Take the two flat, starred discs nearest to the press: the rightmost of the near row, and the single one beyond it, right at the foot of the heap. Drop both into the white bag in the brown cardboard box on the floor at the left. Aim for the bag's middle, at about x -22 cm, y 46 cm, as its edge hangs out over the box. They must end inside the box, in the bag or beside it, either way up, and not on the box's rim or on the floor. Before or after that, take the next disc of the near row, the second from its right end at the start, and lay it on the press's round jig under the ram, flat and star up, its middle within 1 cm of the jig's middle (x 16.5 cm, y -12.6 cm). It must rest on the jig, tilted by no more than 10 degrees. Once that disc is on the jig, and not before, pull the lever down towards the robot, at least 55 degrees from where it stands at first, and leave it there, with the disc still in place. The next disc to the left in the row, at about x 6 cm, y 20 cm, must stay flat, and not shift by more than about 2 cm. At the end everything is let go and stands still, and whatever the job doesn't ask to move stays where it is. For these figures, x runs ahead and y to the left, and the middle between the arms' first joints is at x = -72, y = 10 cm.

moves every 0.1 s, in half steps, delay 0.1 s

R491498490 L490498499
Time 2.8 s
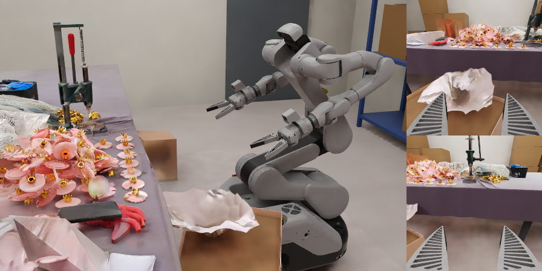C520 R507667791412537469466499594118e659597822 L552669668413539468466501594118e696594722

R483496481499498502500 L480496497
R465490462498496506500 L460490492499502504495
R451488448498496506500 L446486489498504506495e500578464
R430480428497494508489e461638524 L429480485498504506490e492608452
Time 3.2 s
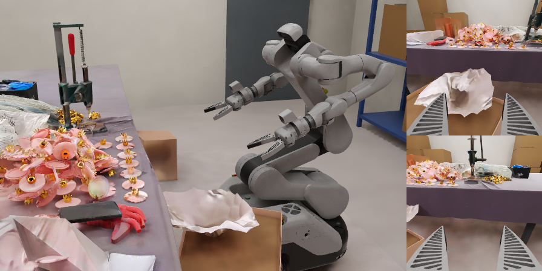C520 R503667786413537468465499594118e657606823 L548669667413539469467501594115e695602720

R417476413497492509489e436672518 L414476486497504508492
R412472402499492508489 L404472483497504509489
R409470404500492506494 L401470479497504508492
R408466407501492504491 L401468479497504508488
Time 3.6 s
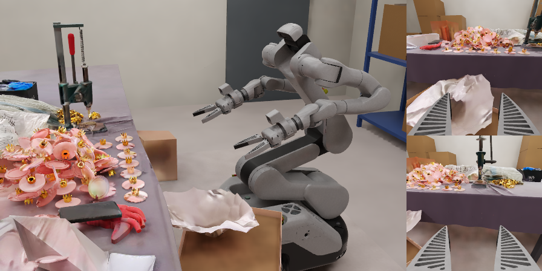C520 R488665769414534463461499592102e643637823 L532667664412536471469501595099e689627711

R408466407499494502494 L401466479497504509492
R408466407499494502491 L403470480497504509489
R407468409499494504493 L404474478497504508492
R409472410499494504490 L404474478497504508488
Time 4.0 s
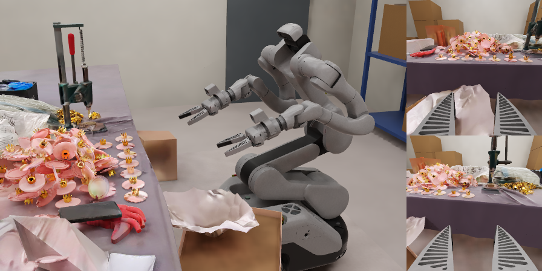C520 R472662749416535458455500590090e612665811 L513663660409532473472501596083e671652700

R412476409499492504493 L403474480497504508492
R412476407498492506491 L407476481498504506489
R416476402496492505494 L407478480498504506493
R417476400497492503491 L418480481498502506491
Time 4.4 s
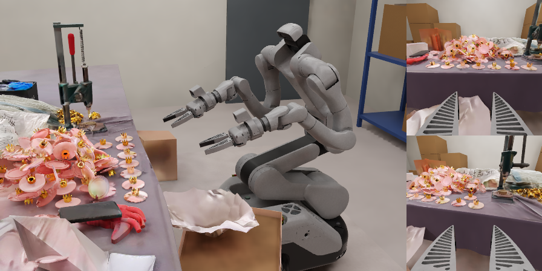C520 R455659731418533454451499587077e587671797 L495660657408529475474501597067e650665690

R417474400499492502493 L427484484501502504494
R417472400500492500490 L447490487499502504494e450508467
R417474400501492496493 L460492492e468502471
R427482408502492494492 L475496493
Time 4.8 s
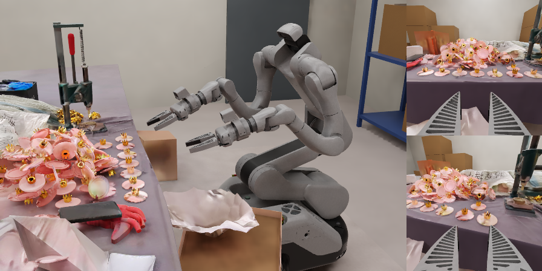C520 R438657712420534450447499585063e567668785 L482658654406526476476501597057e637669683

R437482416501492496495 L482498496
R458488440501494496500 L492500499
R472490460501496496500
R483496475502498494500
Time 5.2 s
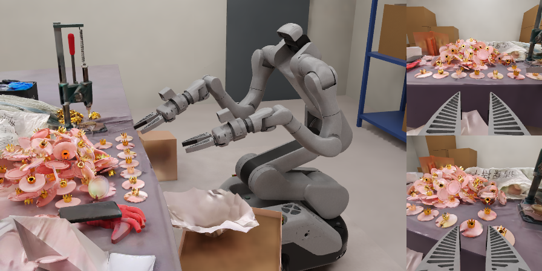C520 R427655698424538448443499582057e553661775 L479658653406526477476501597056e634669682

R487500483502498494500
R493498489
R498498495
hold
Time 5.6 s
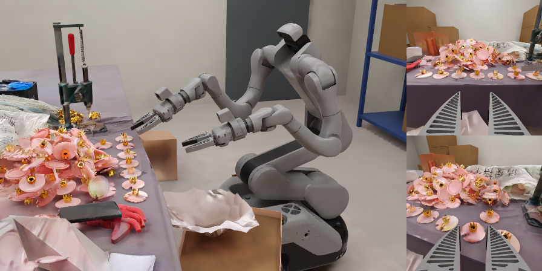C520 R425655696425540448443499582057e550658773 L479657653406526476476501597056e634669681

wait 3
R485512488500500500494
R470522478499500502494
R458528470499500502493
R455536467500500500495
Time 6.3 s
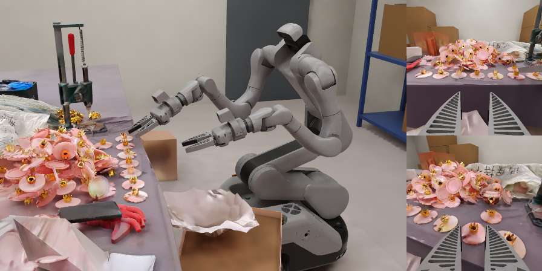C520 R421659693425541448442499582050e548657772 L479658653406526476476501597056e634669681

R461530471500500500493
R468524476499500502495
R481510487499500502460e485496505
R492500497500500500460e489500507
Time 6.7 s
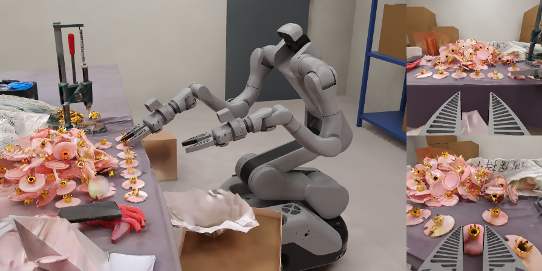C520 R414666687426541447442500582032e546655770 L479658653406526476476501597056e634669681

R494494504501502503479
R497498501500500500480
R500500500500500500480
R500500500500500500480
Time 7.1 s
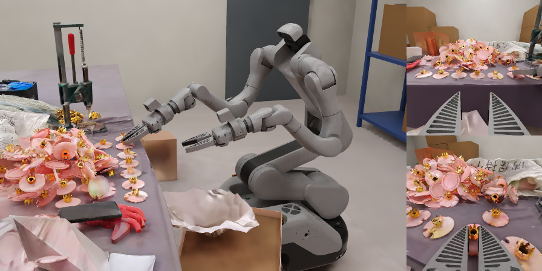C520 R414665687426541447442500582020e544655771 L479658653406526476476501597056e634669681

R498476506
R499450508
R497428509
R499426508
R499452504
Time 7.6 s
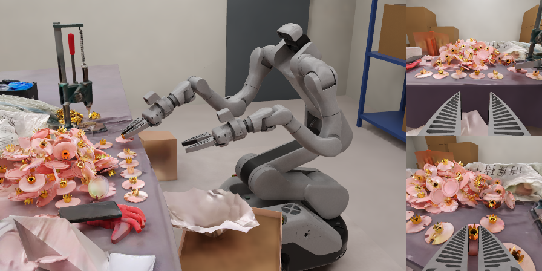C520 R413657689425542448442500582020e542653770 L479658653406526476476501597056e634669681

R500478500
R501494498
R501496498
R501496498
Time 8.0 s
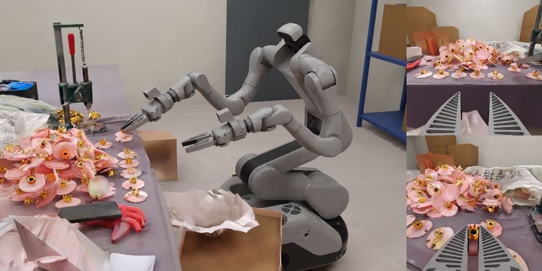C520 R413653689425541448442500582020e540651769 L479658653406526476476501597056e633669681

R501496498
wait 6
R493500512 L478494507500502500500
R489502524500502500490 L457488514
R477502547 L427480527500506500500
R470504559502504501490 L405476534500506500500
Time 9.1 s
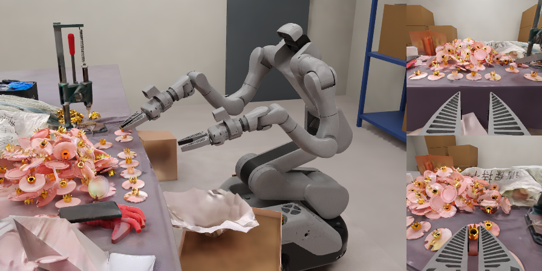C520 R412652692425541447443500582020e539651770 L473657657406527479478501598056e626669680

R460506581504506501490 L388472539501506498500
R457506589502506501490 L383472541501506498500
R452506598 L381470542500506500500
R455508596502504501490 L381476547501506498500
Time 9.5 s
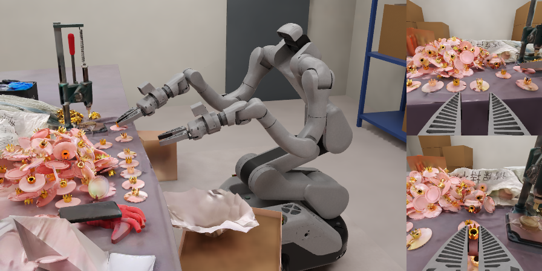C520 R404651708424540450445500584020e534652777 L451655667406530484484500599056e602668677

R452504599502506501490 L382480549499506496500
R451502595502506501490 L382482551499508496500
R452504591502506501490 L383484554501508496500
R453502589 L384486556501506496500
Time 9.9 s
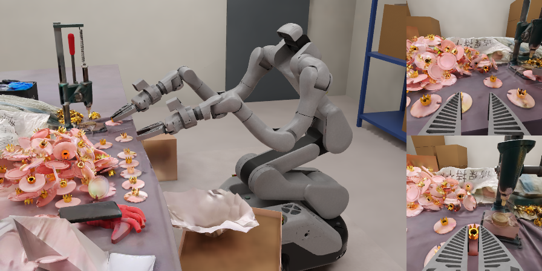C520 R395652727422541453448500585020e529653787 L427654678406534490490500599056e580660678

R461502573500504500490 L393490555499506496500
R468500559 L403492552499506496500
R482500534 L430498536499502496500
R487500525502502501490 L453500525501502498500
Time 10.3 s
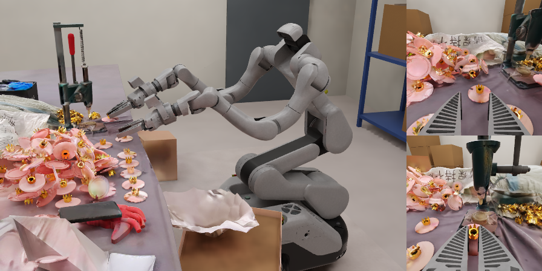C520 R388652740421541454450500586020e526652793 L408656689408539494494500600056e563649680

R493500512 L476498513e482480496
R495502507 L492494504
R497502503 L498494495
R497502503 L499496497
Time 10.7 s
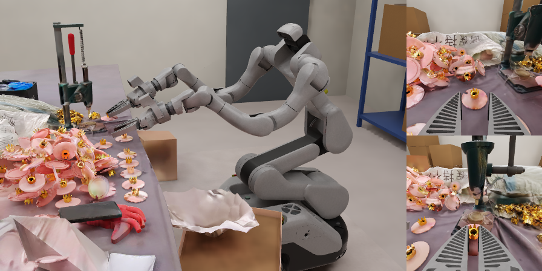C520 R387652741421541455450500587020e525651795 L403656692408539495495500600056e559645680

R497502503e500502511
R499502504
R496502505
hold
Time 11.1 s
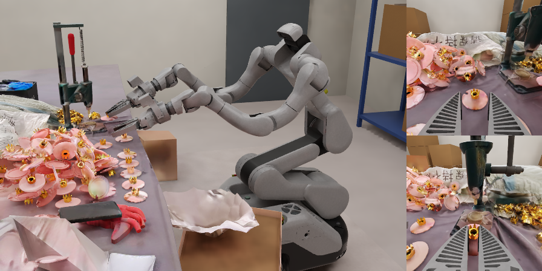C520 R387652742421541455450500587020e524651796 L403656692408539495495500600056e559645680

hold
hold
hold
hold
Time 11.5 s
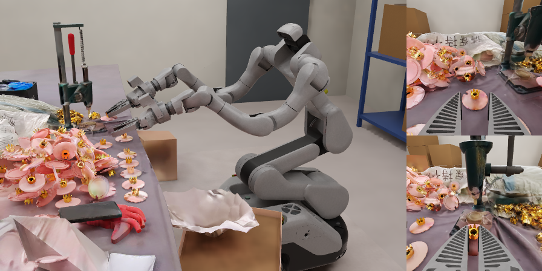C520 R387652742421541455450500587020e524651796 L403656692408539495495500600056e559645680

hold
R484496490 L482508498
R467494480499500502490 L461516497
R454490475 L447528500500500500491
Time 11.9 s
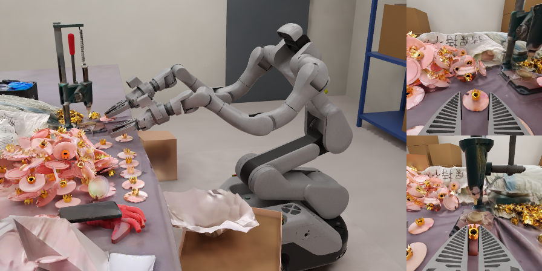C520 R385652741421541455450500587020e523650795 L401657691408539495494500600056e558644680

R448494473 L442534501499500502491
R448494473 L453534500498500499492
R448496473 L464530500
R456500476 L480512503498502499460
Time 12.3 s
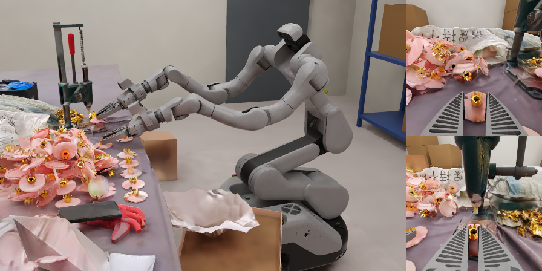C520 R375653735421541455450500587020e518644791 L391665690408539494494500600044e553638681

R465502479 L494502504500502500460
R478506486 L499498504500502500479
R488508492 L499500502500500500481e499492491
R495504496500500500526 L502476501500500500481
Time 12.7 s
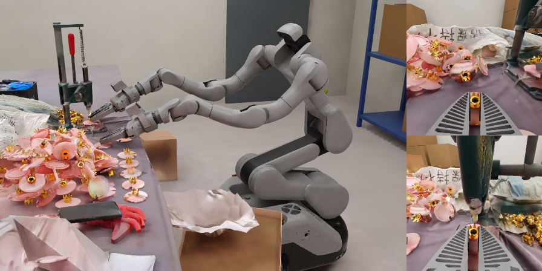C520 R369654732420540455451500587020e515639788 L390665691408539495495500600020e551635681

R499502497501500498526 L505452493498500499481
R501502498501500498521 L505434504
L506430506
R503504499 L504454508
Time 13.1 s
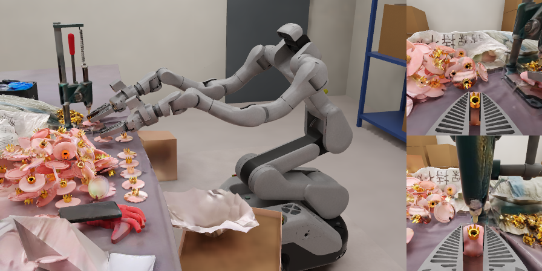C520 R368654732420540455451500587043e515638787 L391656690408540494494501600020e551633679

L501482509
L502498507
L500498506
L500500506
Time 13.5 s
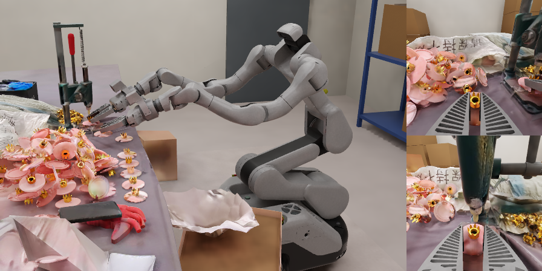C520 R368655732420541455451500587043e515638787 L391652690408539494494501600020e550632679

L500500506
L501502504
hold
hold
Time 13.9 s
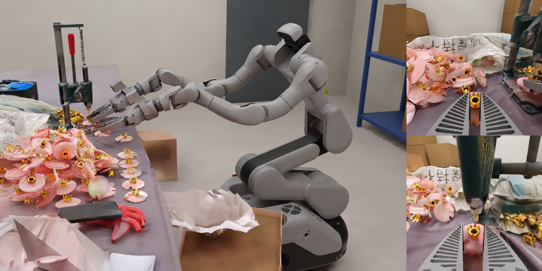C520 R368655732421541455451500587043e515638787 L391652691408539495495500600020e551633679

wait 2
R523502513 L531510484500498500490
R544506526501500498500 L560520468500496500490
R563498544 L590526451499492502490
R574478548499502502500 L608520443501490504490
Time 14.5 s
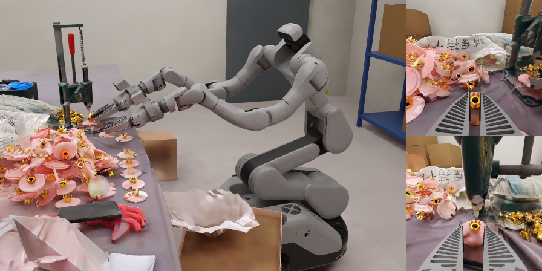C520 R374653735421541455450500587043e518642789 L398653687408538493493501600020e556640677

R555434543499504510500 L615516439501492504490
R532404535497504514500 L615516439499492504490
R508378526496506518506 L615512439499490504490
R494372521495506519506 L615512439501492504490
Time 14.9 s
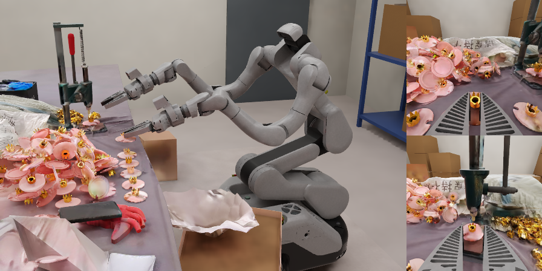C520 R383638742417534456453497588044e521648794 L421653675407534487486501599020e574655674

R489364519494506521505 L615516441499492504490
R487364523494508521500 L616522444499492502490
R487362523496510522500 L615530446500492500490
R488360521496508522500 L614538448501494498490
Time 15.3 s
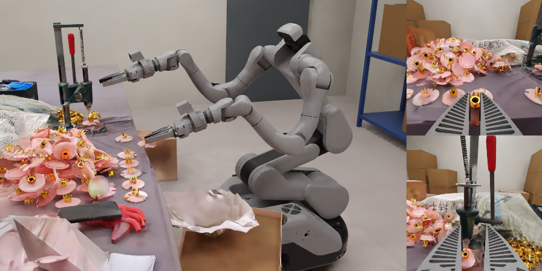C520 R382612746411520459457494590049e518644792 L443654661407531480479500598020e595664672

R480360514497508520505 L611550451501494496490
R471358511497508520505 L607558451500494494490
R453364500498506516500 L601568456501494492490
R437372492502506513500 L598574457503494492490
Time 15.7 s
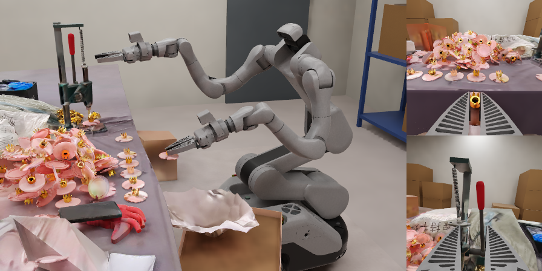C520 R377585748407508464463490592052e512634789 L465663649409533475474501597020e617667672

R419386484503506510500 L596580458503496491490e614486503
R409398480502506505500 L595584460504496489490e607478502
R416432478 L593584459502496488490
R427458478 L593584461502496488490
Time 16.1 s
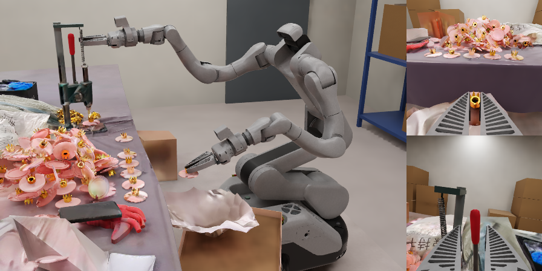C520 R361567744406505467467487593052e504614785 L484677639412539472470500595020e638665673

R445490482500500500495 L591586460504496489490
R460502488500500500495 L590588458504496489490
R479502494 L574590465504496489490
R493498495 L559594472504498489490
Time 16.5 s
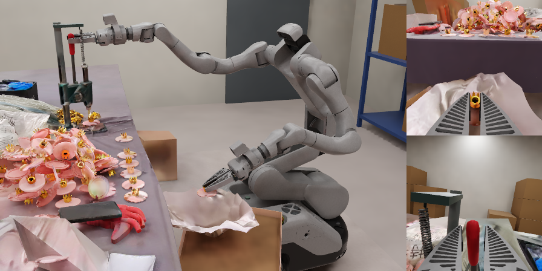C520 R350565741406505467467487593048e502603782 L501693630416546471467500594020e653660676

R499496497 L539576480503498491490
L524558485501500492490
L510530495499500496527
L505512498501500498527
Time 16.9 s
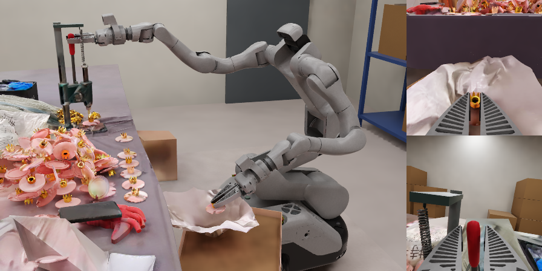C520 R350565740406505467467487593048e502602781 L507707627419551471467500594021e657657676

L503502497500500500522
hold
hold
hold
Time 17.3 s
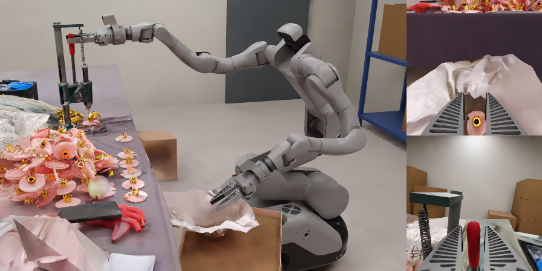C520 R350565740406505467467487593048e502602781 L507707627419551471467500594044e657657676

hold
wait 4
R500500500500500500473 L495484502
R500500500500500500473 L492468506
R500500500500500500491 L481440512
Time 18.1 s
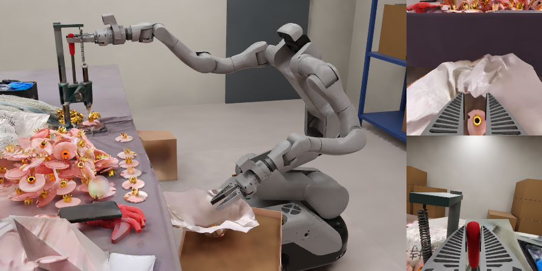C520 R350565740406505467467487593029e502602781 L508706627420552471467501594044e657658676

R500500500500500500494 L475424517
R511508504500500500494 L459412526498504506500
R523518508500502500494 L450410533497506509500
R543522516498502506504 L440418542496506511500
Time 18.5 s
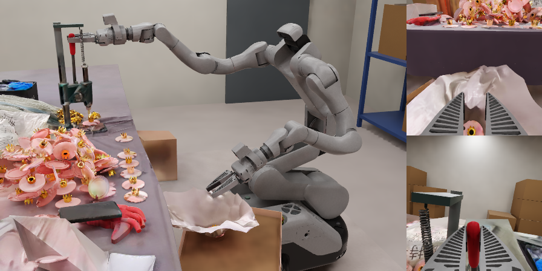C520 R351565741405504468468486594028e503605782 L503693630418550472468501595044e651660675

R558528521497502509500 L434426548496506511500
R574538524495502513500 L433428550498508512505
R585544529493502514500 L433426550497508514505
R587554529493502514500 L433428550497508514505
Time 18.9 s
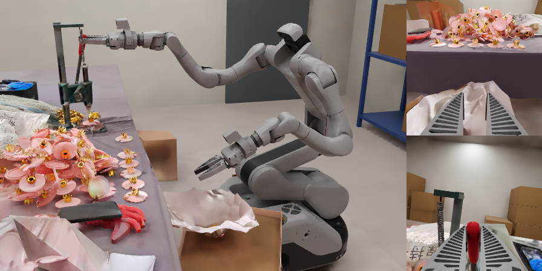C520 R364567746405494470471486595028e508625785 L490679640414544475472500596047e642663673

R585558529493502514500 L434428548496508511500
R583566528491502514500 L434430547496506511500
R580572527490502516500 L434430548495506513500e437504480
R574578524492502516500 L433436550496508511500e435500479
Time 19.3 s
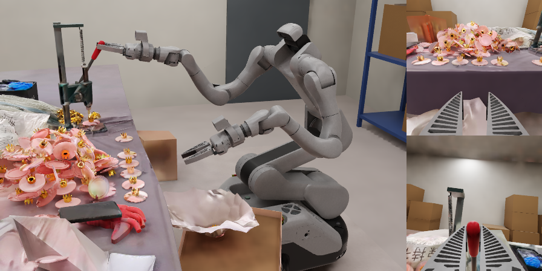C520 R382575752406480473475489596027e523647790 L477667651409537479477500597049e630666671

R572582524492502516500 L432444552497508508500
R565586521491500514500 L430452558500508506505
R558586521491500514500 L430454560500508506505
R545580516492502512500 L432462560499508504500
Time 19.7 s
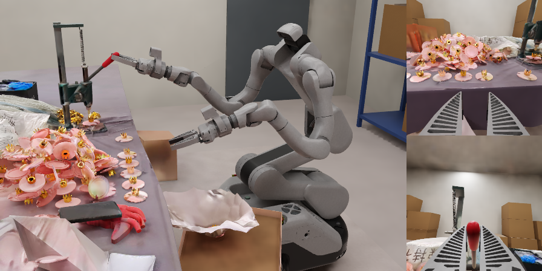C520 R395588757409466476478492597027e542663795 L463658664406532485484500599052e616666669

R534570512493502512500 L430470564499508502500e420488492
R521554507495500509500 L430478566500508500500e419484494
R513542505 L431480569500508500500
R506526502500500500523 L432486571501508498500
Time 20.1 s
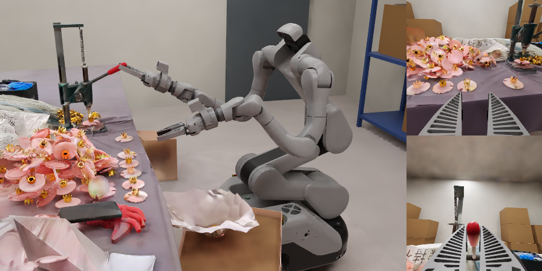C520 R402599759412457479479495598027e553668797 L450654678406532490490500599053e600664669

R500516500500500500523 L434492570499508496500
R500508500500500500514 L434492570499508496500
R500506500 L432492571499508496500
R525518507501500490508 L434494570499508496500
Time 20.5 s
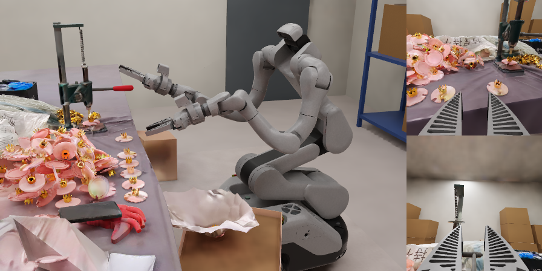C520 R402601760412457479479495598048e556669798 L437655693407535497496500600053e585661673

R551532512500498481508 L436494571499508497500e433464508
R575532521499498478515 L446494557499506497500e446466504
R590526526498498476512 L457494544499504497500
R575516523498498482511 L471494534501504498500
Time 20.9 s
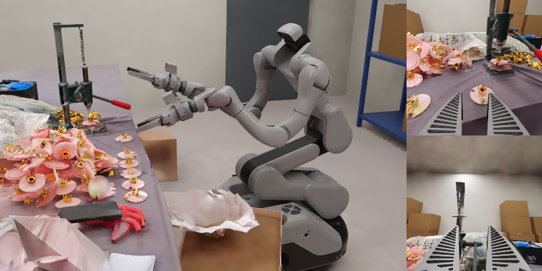C520 R413604762408467478477497597062e565671800 L425656706408539501501501600053e573655675

R553506517498500489507 L480496525
R524506511500500494500 L489496513
R508504503 L495496507
R502504501 L499496502
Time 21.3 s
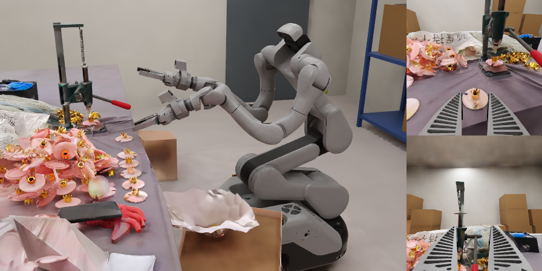C520 R422605764406473478477500597070e573673802 L422656710408539502503500600053e569653677

R502504501 L499496502
R500504500 L499496502
L500496500
hold
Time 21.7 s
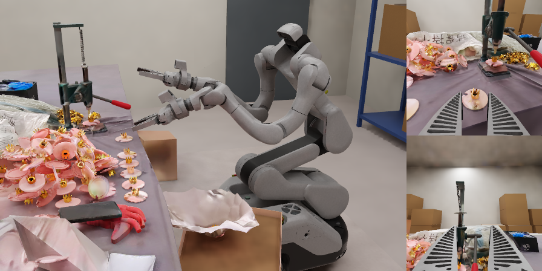C520 R422605764406473478477500597070e573673802 L422656710408539502503500600053e569653677

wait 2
L481508500
L463520497
L450534497500500500494
L446540497500500500494
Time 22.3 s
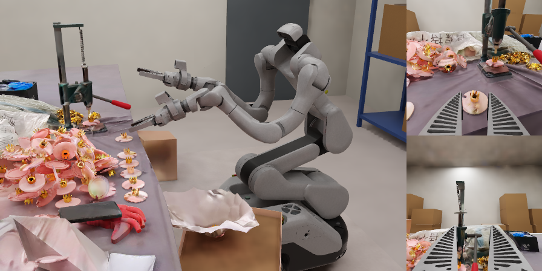C520 R422605765406474477477500597070e573673802 L417658711408539503503500600052e567651677

L454538498500500500492
L464530500
L480516501501500498460
L494506500501500498460
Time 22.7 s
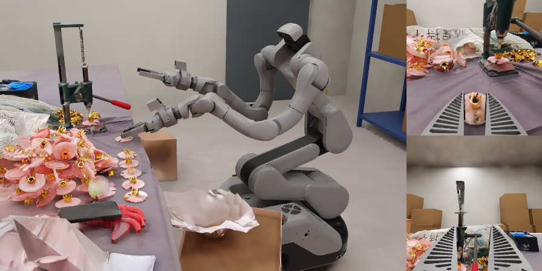C520 R422605765406474477477500597070e573673802 L409665711408539502503500600032e563648677

L500502500500500500479
L500504500500500500481
L500504500501500498481
L502506501501500498481
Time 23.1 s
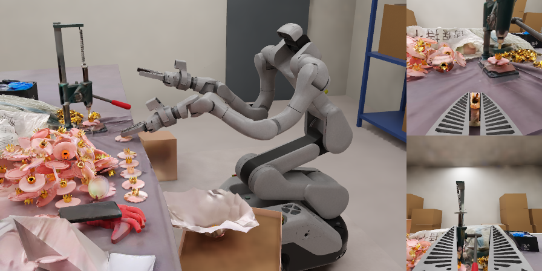C520 R422605765406474477477500597070e573673802 L408665711408539502503501600019e563647677

L504480501
L505454504
L504430506
L506426506
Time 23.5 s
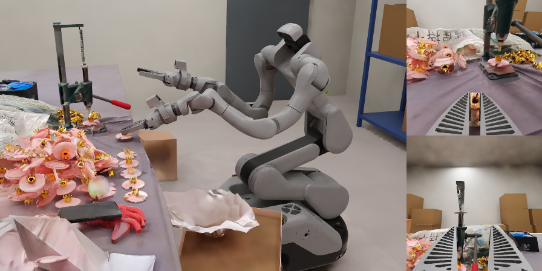C520 R422605765406474477477500597070e573673802 L409660710408540502502501600019e562646677

L505452504
L501480504
L499496502
hold
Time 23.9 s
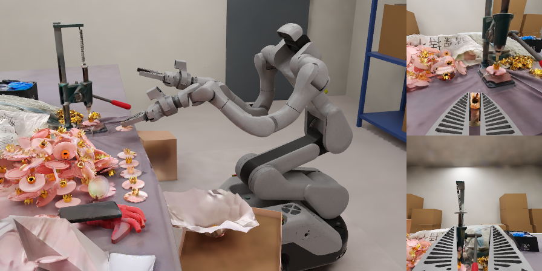C520 R422605765406474477477500597070e573673802 L410653711408539502503501600019e560645678

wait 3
L521506478500498500490
L542512454499494502490
L564518427499490502490
L577518415499488502490
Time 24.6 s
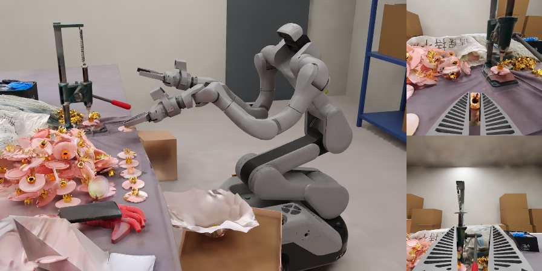C520 R422605765406474477477500597070e573673802 L415652705407538500500500600019e565648676

L583514406499488504490
L584514409499488504490
L584516407499488504490
L586516410499488504490
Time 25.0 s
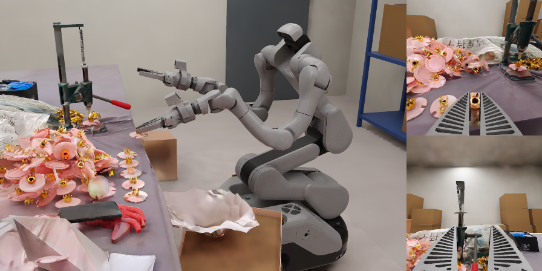C520 R422605765406474477477500597070e573673802 L431652685406534491490500600019e581657670

L587520412499488504490
L587522418499490502490
L588534425500490500490e604512476
L591544431501490498490e609508480
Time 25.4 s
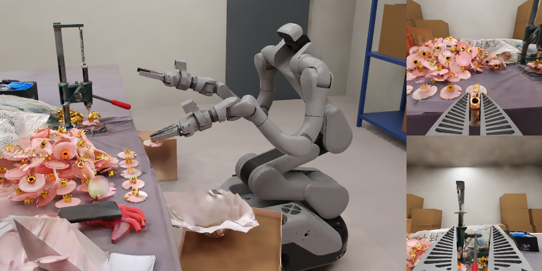C520 R422605765406474477477500597070e573673802 L448654666407531482481500598019e599662666

L594560434499490496490
L594572446501492492490
L593584461502494488490
L589590470502496488490
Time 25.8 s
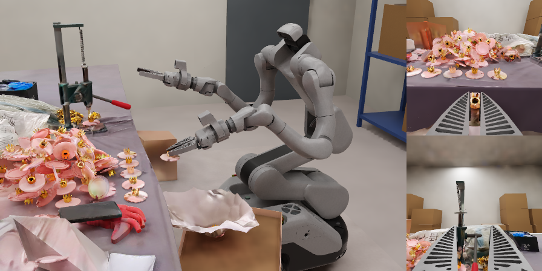C520 R422605765406474477477500597070e573673802 L466665652409534475474500597019e620663664

L587596478505496487490
L586600480503496486490
L585598482503496486490
L587598478503494486490
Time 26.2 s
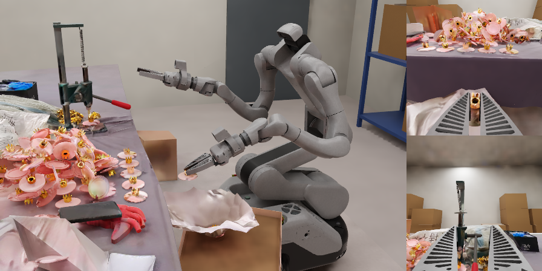C520 R422605765406474477477500597070e573673802 L482683646413542473471500596019e638661666

L585598477505494487490
L583600477505496487490
L567598479503498486490
L553596483503498486490
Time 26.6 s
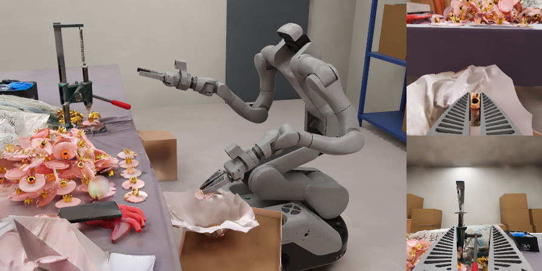C520 R422605765406474477477500597070e573673802 L498701641418550472467500594019e652657669

L533574486501500490490
L520558492503500492490
L510532497501500496527e498504506
L504510499501500498527
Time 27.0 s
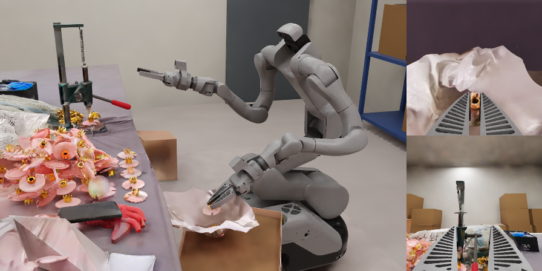C520 R422605765406474477477500597070e573673802 L504714638422556472466500594021e654655669

L499502502500500500522
hold
hold
hold
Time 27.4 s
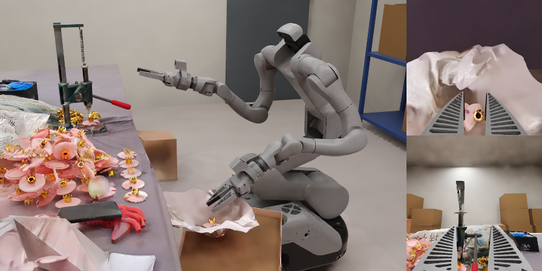C520 R422605765406474477477500597070e573673802 L504715638422556472466500594043e654656670

hold
L509486505499502502507
L519474507499502502507
L532450511498500506513
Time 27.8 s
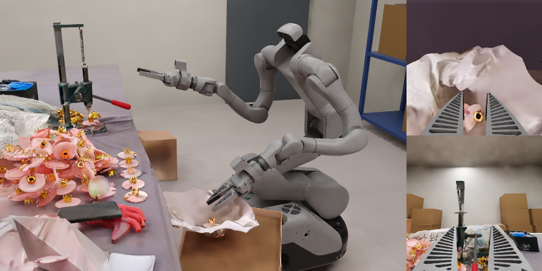C520 R422605765406474477477500597070e573673802 L505713638421555472466500594047e656655671

L541434517497500508511
L543428516499500508515
L540430514499500508511
L527448514498502506509
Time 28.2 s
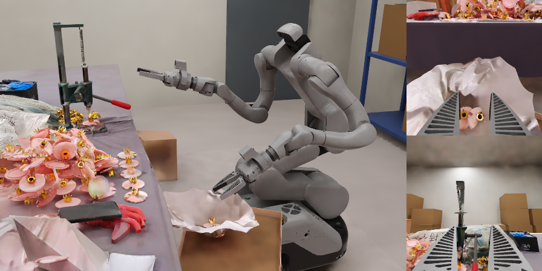C520 R422605765406474477477500597070e573673802 L512699639418550470466501594065e665650674

L517466511499502504505
L510482508
L504494506
L501500504
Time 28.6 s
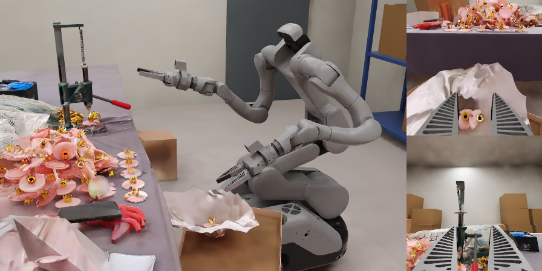C520 R422605765406474477477500597070e573673802 L515693640417547470467501594070e670647676

L501500504
L501500504
L501500504
hold
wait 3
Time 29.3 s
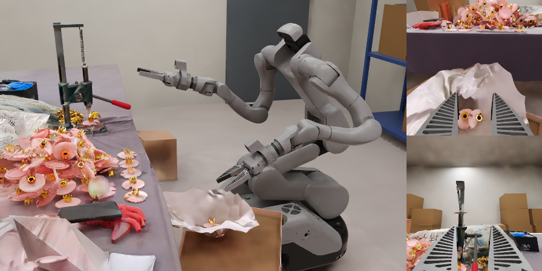C520 R422605765406474477477500597070e573673802 L515692641417547470467501594070e670647676

hold
hold
hold
hold
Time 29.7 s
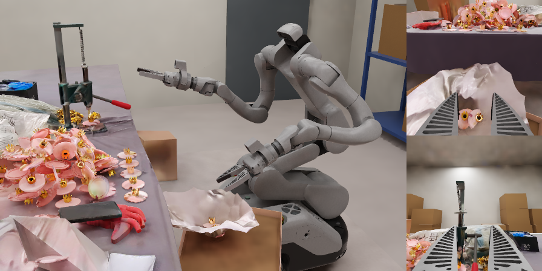C520 R422605765406474477477500597070e573673802 L515692641417547470467501594070e670647676

hold
hold
hold
hold
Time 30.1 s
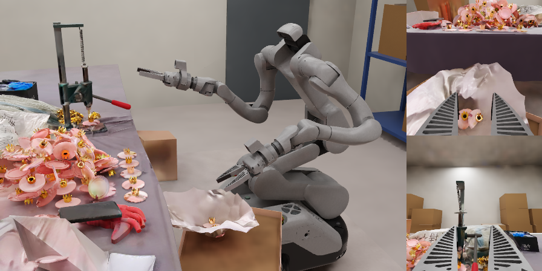C520 R422605765406474477477500597070e573673802 L515692641417547470467501594070e670647676

hold
hold
hold
hold
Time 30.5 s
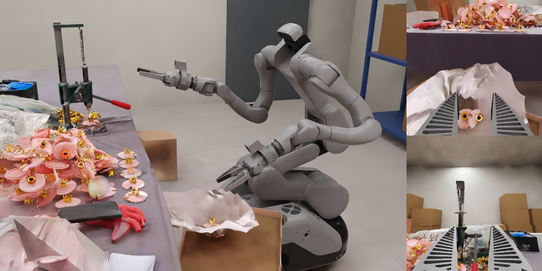C520 R422605765406474477477500597070e573673802 L515692641417547470467501594070e670647676

done
